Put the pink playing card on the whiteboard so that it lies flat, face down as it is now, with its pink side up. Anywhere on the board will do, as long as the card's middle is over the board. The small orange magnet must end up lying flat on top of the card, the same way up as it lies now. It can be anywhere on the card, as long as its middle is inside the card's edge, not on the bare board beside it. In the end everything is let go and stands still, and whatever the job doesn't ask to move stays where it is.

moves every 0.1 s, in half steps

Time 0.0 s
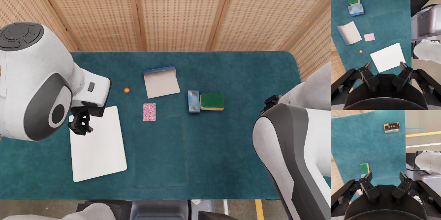C568 R568639290499600503488503401085e555558170 L446641303500600500485500401085e429557186

L510514508500516500500
L518528516500532500500
L531548531500546500500
L539568541500554500500
L545584547498554500500
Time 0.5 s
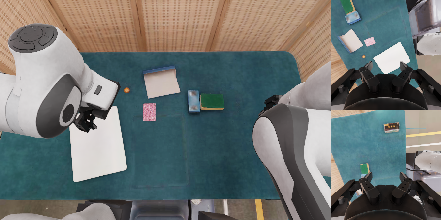C568 R568639290499600503488503401085e555558170 L451645306501600501465501406085e428555190

L545592549496554502500
L533574539496542502500
L531574541498542502500
L533572545500544502500
L525556541500538502500
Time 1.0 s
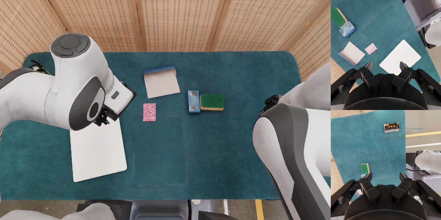C568 R568639290499600503488503401085e555558170 L459658312501600500441501419085e429551204

L529562543498540504500
L535568549498544504500
L529556545500536502500
L533564549500540502492
L535570553500544502492
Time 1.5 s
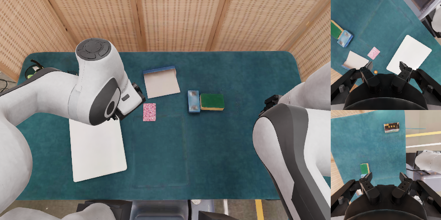C568 R568639290499600503488503401085e555558170 L465667318501600500424501435080e432549217

L529558547500538502494
L533566549498540504500
L537572551498544504500
L531562545498536502500
L533572547498538502500
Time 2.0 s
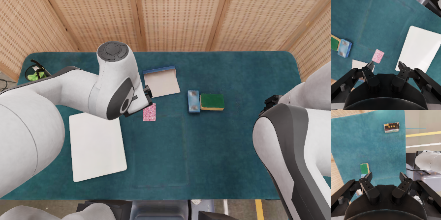C568 R568639290499600503488503401085e555558170 L471677324500600500411500455077e437549231

L533578549500542502500
L527566543500536500500
L529574543500538500500
L529576541500540500500
L527570537500536500500
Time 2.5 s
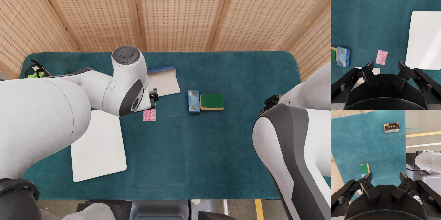C568 R568639290499600503488503401085e555558170 L475688330500600500403500476077e443552243

L525570531498534500500
L523564525498530500500
L521556522500528500500
L518550520500524498500
L514538518500518498500
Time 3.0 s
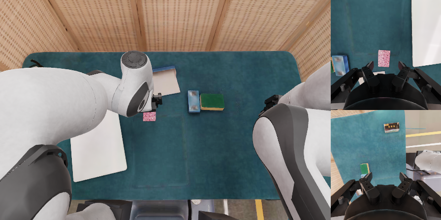C568 R568639290499600503488503401085e555558170 L478697332499600500400499493077e447556252

L512534516500512498500
L510530514500506498500
L510530512
L510530512
L510532512
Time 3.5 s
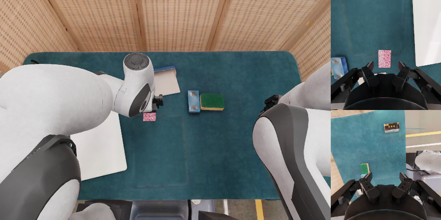C568 R568639290499600503488503401085e555558170 L479700333499600499400499496077e448557255

L508528512
L508522510
L508518510
L506514508
L506512508
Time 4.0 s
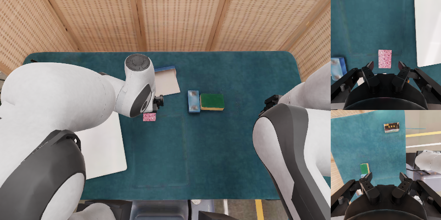C568 R568639290499600503488503401085e555558170 L479702334499600499400499496077e449558257

L506512508
L506512508
L506512508
L506512508
L506512508
L504512506
L502508504
L500504502
hold
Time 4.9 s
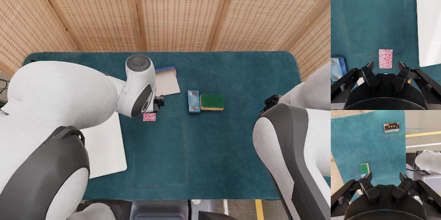C568 R568639290499600503488503401085e555558170 L480703334500600499400500497077e450559259

hold
hold
L500522502
L500540502
L500546502
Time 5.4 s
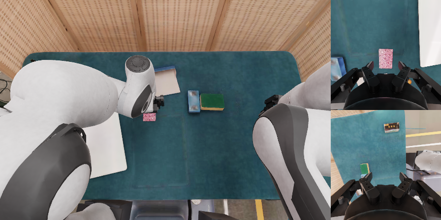C568 R568639290499600503488503401085e555558170 L480705335500600500400500497077e450560260

L500552502
L502546502
L502540504
L502532506
L502526506
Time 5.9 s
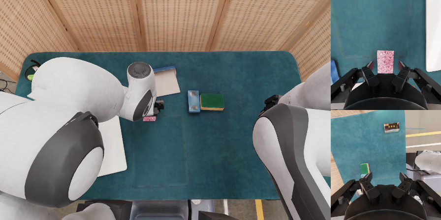C568 R568639290499600503488503401085e555558170 L480713335500600499400500497077e452564265

L502520506
L502518504
L502518504
L502520502
L502516502
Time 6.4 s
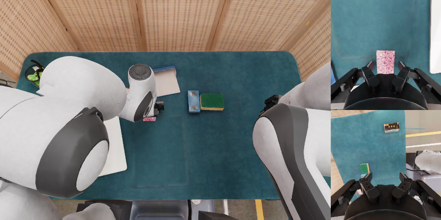C568 R568639290499600503488503401085e555558170 L480716335500600499400500497077e453565268

L502512502
L500506502
hold
hold
hold
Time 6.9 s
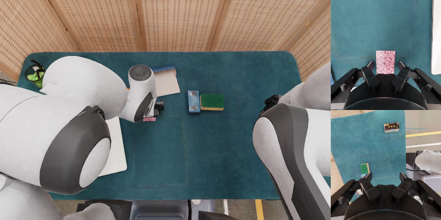C568 R568639290499600503488503401085e555558170 L480717335500600499400500497077e453566269

L502500502500502500460
L502500502500502500460
L502500500500502500460
L500502500500500500460
L504506496500502500460
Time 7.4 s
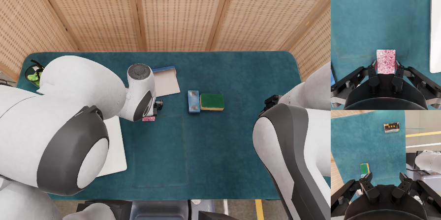C568 R568639290499600503488503401085e555558170 L479716336500600500400500497053e453566268

L506506496500502500460
L504484494500502502460
L502460494
L488422490
L472384483
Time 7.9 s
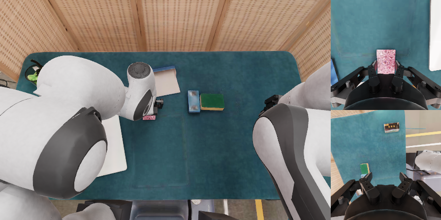C568 R568639290499600503488503401085e555558170 L480713337501600501400501497053e452564266

L445382469
L421392456
L401414442
L419444444
L417464440
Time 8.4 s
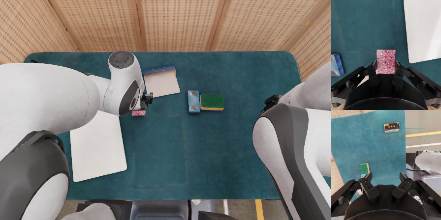C568 R568639290499600503488503401085e555558170 L469698335501600502400501497053e444556254

L417478438
L407486436
L423488444
L419486446
L417486446
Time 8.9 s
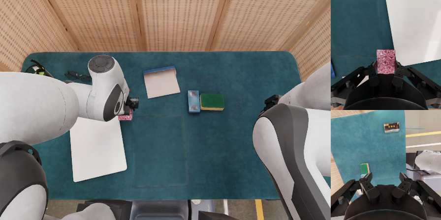C568 R568639290499600503488503401085e555558170 L455697330500600500400500497053e440553249

L409488444
L427488450
L425496450
L423504450
L415512448
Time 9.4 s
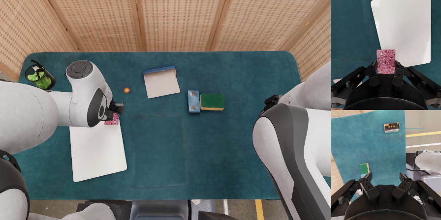C568 R568639290499600503488503401085e555558170 L441698324500600499400500497053e436552245

L431510454
L441524459
L453532463
L461540465
L463546467
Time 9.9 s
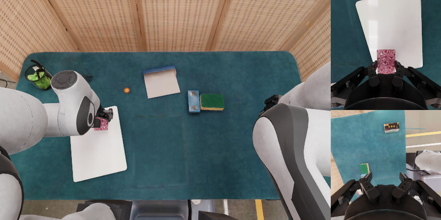C568 R568639290499600503488503401085e555558170 L431702320500600500400500498053e434552246

L471540473
L481538478
L486534482
L492530484
L494528484
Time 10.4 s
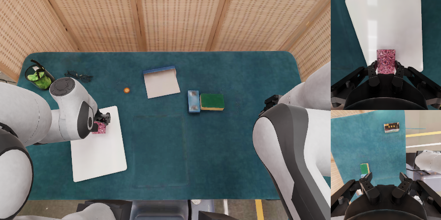C568 R568639290499600503488503401085e555558170 L427708318500600500400500498053e434554252

L494526486
L494524486
L496524486
L498518488
L500512490
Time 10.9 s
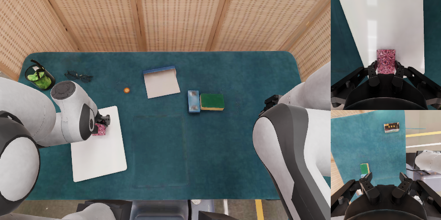C568 R568639290499600503488503401085e555558170 L426712317500600500400500498053e435556255

L500508490
L500504492
L500504492
L500502492
L502504492
L502504492
L502504492
L502504492
L500502492
L500502492
L500502492
L500500494
L500508494
L500514494
L500518494
L500520494
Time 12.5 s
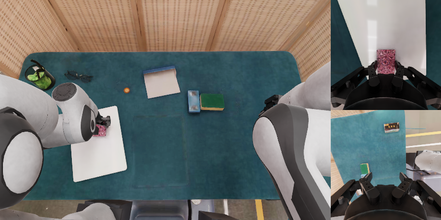C568 R568639290499600503488503401085e555558170 L426714317500600500400500498053e435557257

L500516494
L500510496
L500504498500500500519
L500500500500500500519
L500498500500500498519
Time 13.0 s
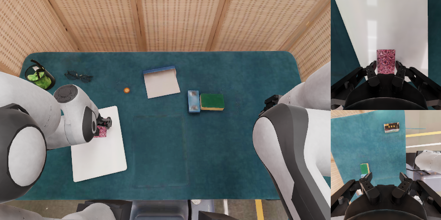C568 R568639290499600503488503401085e555558170 L426715316500600500400500498064e435557259

L500498500500500498512
L500474502
L502450504
L513412522500496500500
L523378537498492500500
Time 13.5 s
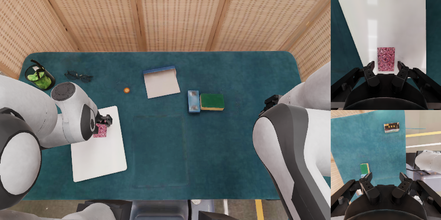C568 R568639290499600503488503401085e555558170 L427711319500600501400500497071e434556256

L537384553498486500500
L545404565498484502500
L548430567496484502500
L535462545492488504500
L535482549492488504477
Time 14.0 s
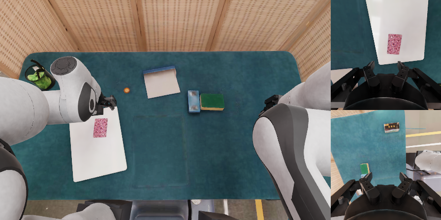C568 R568639290499600503488503401085e555558170 L434696331502600503401502490070e435553248

L537494557492486504477
L542500571492484504480
L535504559492486504490
L539508565492486504500
L540510569492484504500
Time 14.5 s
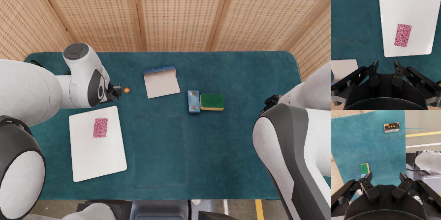C568 R568639290499600503488503401085e555558170 L440696343501600503401502483048e438556255

L546508579492482504500
L539506565492484504500
L539518563492484502500
L533528557492484502500
L531534555492484502500
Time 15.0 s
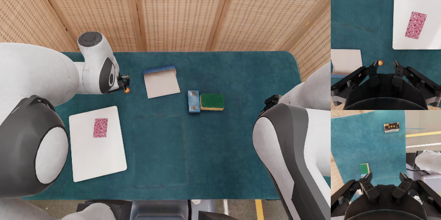C568 R568639290499600503488503401085e555558170 L447699355501600502403502476048e441561264

L529532549494486502500
L523524539494488502500
L519522526494490502500
L514518520494490502500
L512516514494492504500
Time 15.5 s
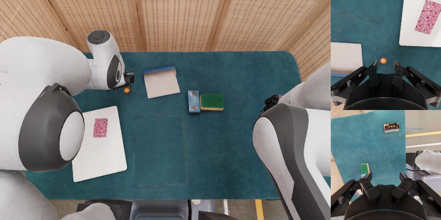C568 R568639290499600503488503401085e555558170 L450705360501600501404502472048e443566271

L510514512496492504500
L510514510496494502500
L510512510496494502500
L508512510498494502500
L508508510498494502500
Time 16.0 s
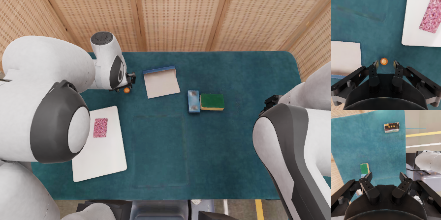C568 R568639290499600503488503401085e555558170 L451709361501600500404501471048e443568274

L508504510498494502500
L506498508500494502500
L506494508500494502500
L506492506500494502500
L506492506
L506492506
L506492506
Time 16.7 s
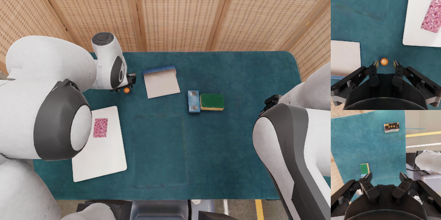C568 R568639290499600503488503401085e555558170 L451710362501600500404501470048e444569275

L506492506
L504494506
L502496502
hold
L494500498
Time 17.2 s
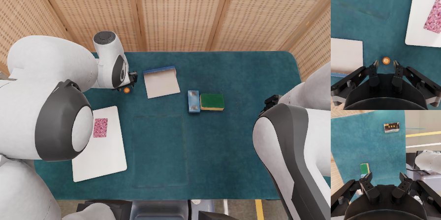C568 R568639290499600503488503401085e555558170 L453709363501600501405501469048e444569275

L492500498
L492500498
L494498498
L496498498
hold
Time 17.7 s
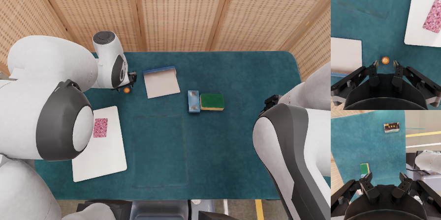C568 R568639290499600503488503401085e555558170 L452709363501600501405501468048e444569275

hold
L500498496
hold
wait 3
L498510500
L498520500
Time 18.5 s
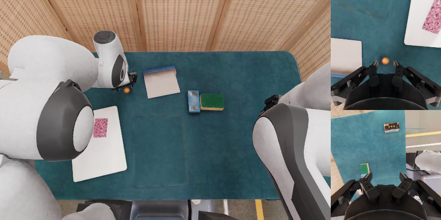C568 R568639290499600503488503401085e555558170 L452709362500600500405500468048e444570275

L500526502
L500528504
L500526508
L502526510
L502524510
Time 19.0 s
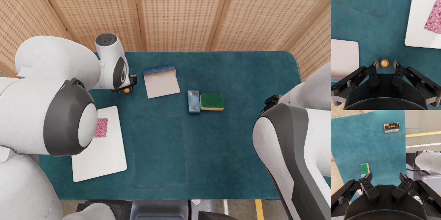C568 R568639290499600503488503401085e555558170 L452713362500600497405499468048e445572277

L504524510
L504518512
L504512512506500500500
L504508512506500500500
L504504512506500498500
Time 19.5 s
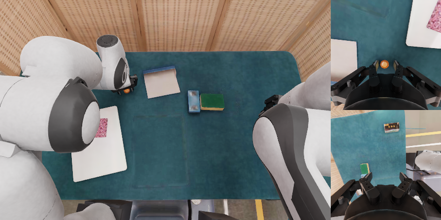C568 R568639290499600503488503401085e555558170 L452715362500600497405499468048e445573279

L504504510506502498500
L502504510506502498500
L502504508506502498500
L502504508506502498500
L502504508506502498500
L502504508506502498500
L502504508506502498500
L502504506
L502504502
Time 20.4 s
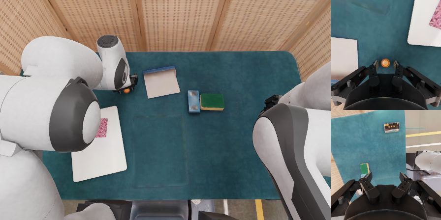C568 R568639290499600503488503401085e555558170 L452715363500600499405499468048e445573279

hold
hold
L496500496
L496498496
L498498496
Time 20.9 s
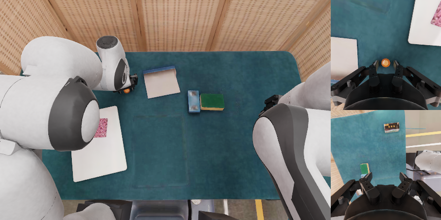C568 R568639290499600503488503401085e555558170 L452716364500600500405500469048e445574280

L500498496
L502498496
L502498496
L500498496
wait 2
L500496498
L500496500
L500496500500498502460
L500496500500498502460
L500496498500498502460
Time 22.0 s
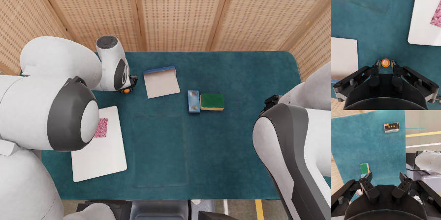C568 R568639290499600503488503401085e555558170 L452716363500600500405500469030e445573279

L500500498500500502465
L500502496500500502474
L500502496500500502475
L500502496500500502475
hold
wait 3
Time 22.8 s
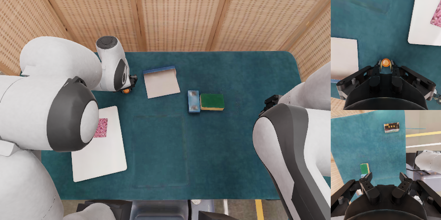C568 R568639290499600503488503401085e555558170 L452715363500600500405500469025e445573279

hold
hold
hold
hold
L498482496
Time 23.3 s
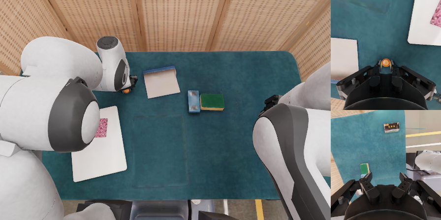C568 R568639290499600503488503401085e555558170 L452715363500600500405500470025e445573279

L498462494
L492426484
L485394476
L473388453
L463396435
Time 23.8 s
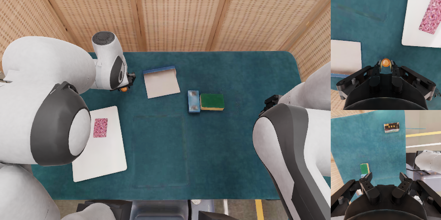C568 R568639290499600503488503401085e555558170 L450705360499600501405500470025e444567272

L458414423
L454442411
L452460407
L450472407
L448478411
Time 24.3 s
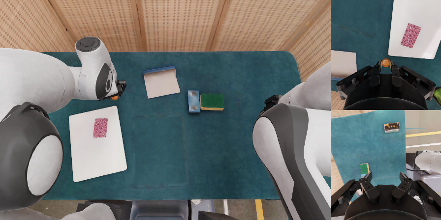C568 R568639290499600503488503401085e555558170 L443698345499600499405498468025e440558259

L446480415
L446482419
L446490421
L446496421
L448502425
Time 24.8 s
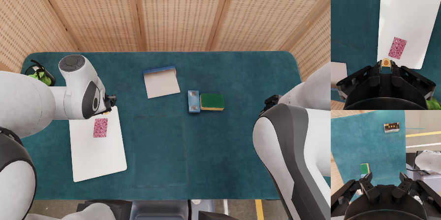C568 R568639290499600503488503401085e555558170 L434699328499600498405498467025e436554250

L453516437
L461524451
L467530465
L473528477
L476522489
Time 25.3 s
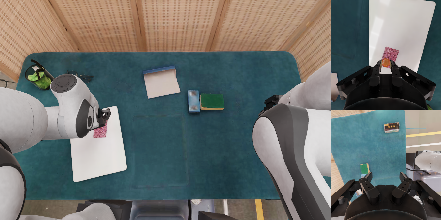C568 R568639290499600503488503401085e555558170 L429704317499600499405499468025e434553247

L480522502
L482522508
L484524512
L484524514
L486524514
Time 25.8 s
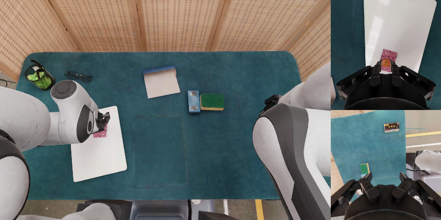C568 R568639290499600503488503401085e555558170 L428708315499600499405499469025e434554250

L486524514
L488522514
L490516516
L492512518
L492506518
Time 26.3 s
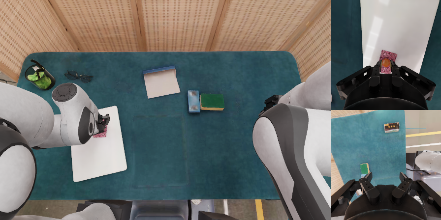C568 R568639290499600503488503401085e555558170 L427711314499600499405498469025e435555253

L492504520
L492502520
L492502520
L494502520
L494502520
L494502520
L494502520
L492502520
L492502518
L494504516
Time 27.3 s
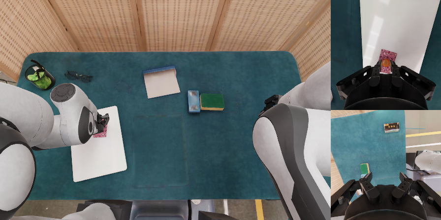C568 R568639290499600503488503401085e555558170 L427711315499600500405499469025e434555253

L496504514
L498504514
L498502514
L498502514
L498502516
L498502516
L498502514
L498502514
L498502514
L498502514
L498508514
L498514512
L498520508
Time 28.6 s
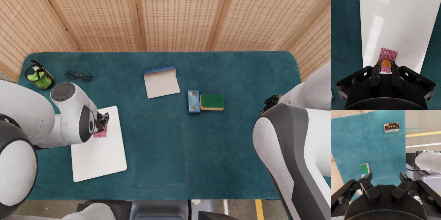C568 R568639290499600503488503401085e555558170 L427711316500600500405500469025e434555254

L498522506
L498516504
L498510506
L498504506500500500521
L498500506500500500521
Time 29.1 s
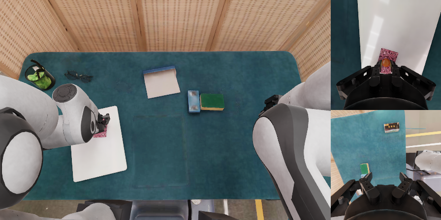C568 R568639290499600503488503401085e555558170 L426714316500600500405500469029e434557257

L498500506500500500521
L498500504500500500513
L498500504
hold
hold
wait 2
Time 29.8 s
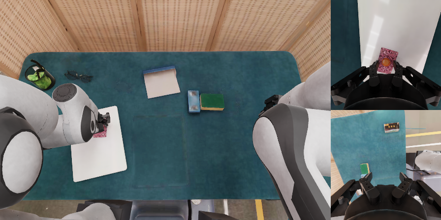C568 R568639290499600503488503401085e555558170 L426714317500600500405500469046e434557257

hold
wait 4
L500476498
L500452498
L500410498
L502370496
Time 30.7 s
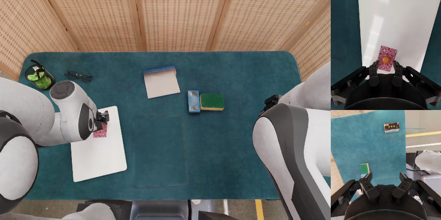C568 R568639290499600503488503401085e555558170 L426710318500600500405500470046e434555253

L504356492498498500539
L508354488500498500539
L508394482500498500536
L506436478500498502526
L503472474498496502517
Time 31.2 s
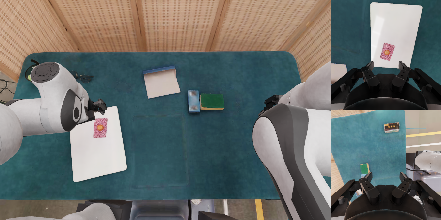C568 R568639290499600503488503401085e555558170 L426690320501600502405502470081e432550234

L503494472496496502507
L501500472494498504500
L503498474496498504500
L502498478
L502498478
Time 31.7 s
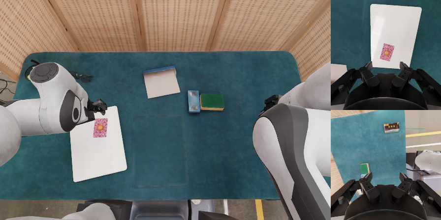C568 R568639290499600503488503401085e555558170 L426690320501600501405502470085e432549233

L502496478
L502496478
L502496478
L502496478
L502496478
L502496480
L504494486
L502494492
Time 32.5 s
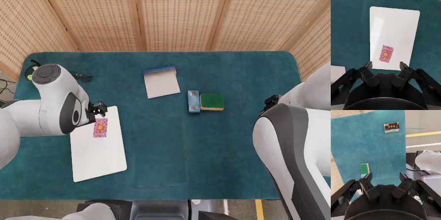C568 R568639290499600503488503401085e555558170 L426690317500600500405500469085e431549231

L502496496
L500496496
L500498496
hold
hold
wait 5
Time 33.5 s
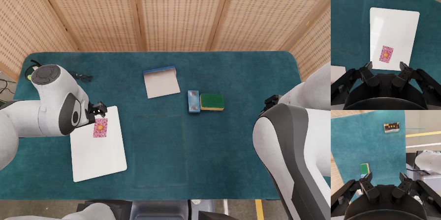C568 R568639290499600503488503401085e555558170 L426690317500600500405500469085e431549230

hold
hold
hold
hold
hold
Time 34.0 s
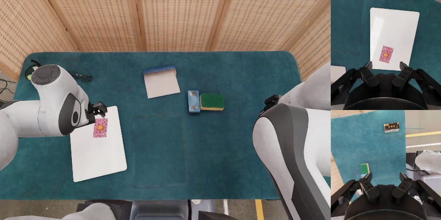C568 R568639290499600503488503401085e555558170 L426689317500600500405500469085e431549230

hold
hold
hold
hold
hold
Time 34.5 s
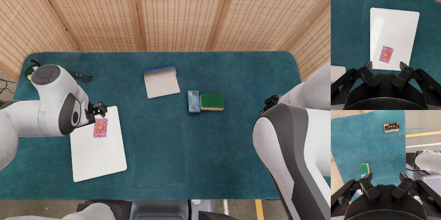C568 R568639290499600503488503401085e555558170 L426689317500600500405500469085e431549230

hold
hold
hold
hold
hold
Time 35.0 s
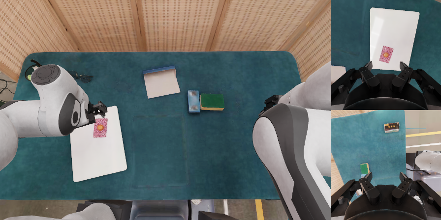C568 R568639290499600503488503401085e555558170 L426689317500600500405500469085e431549230

done
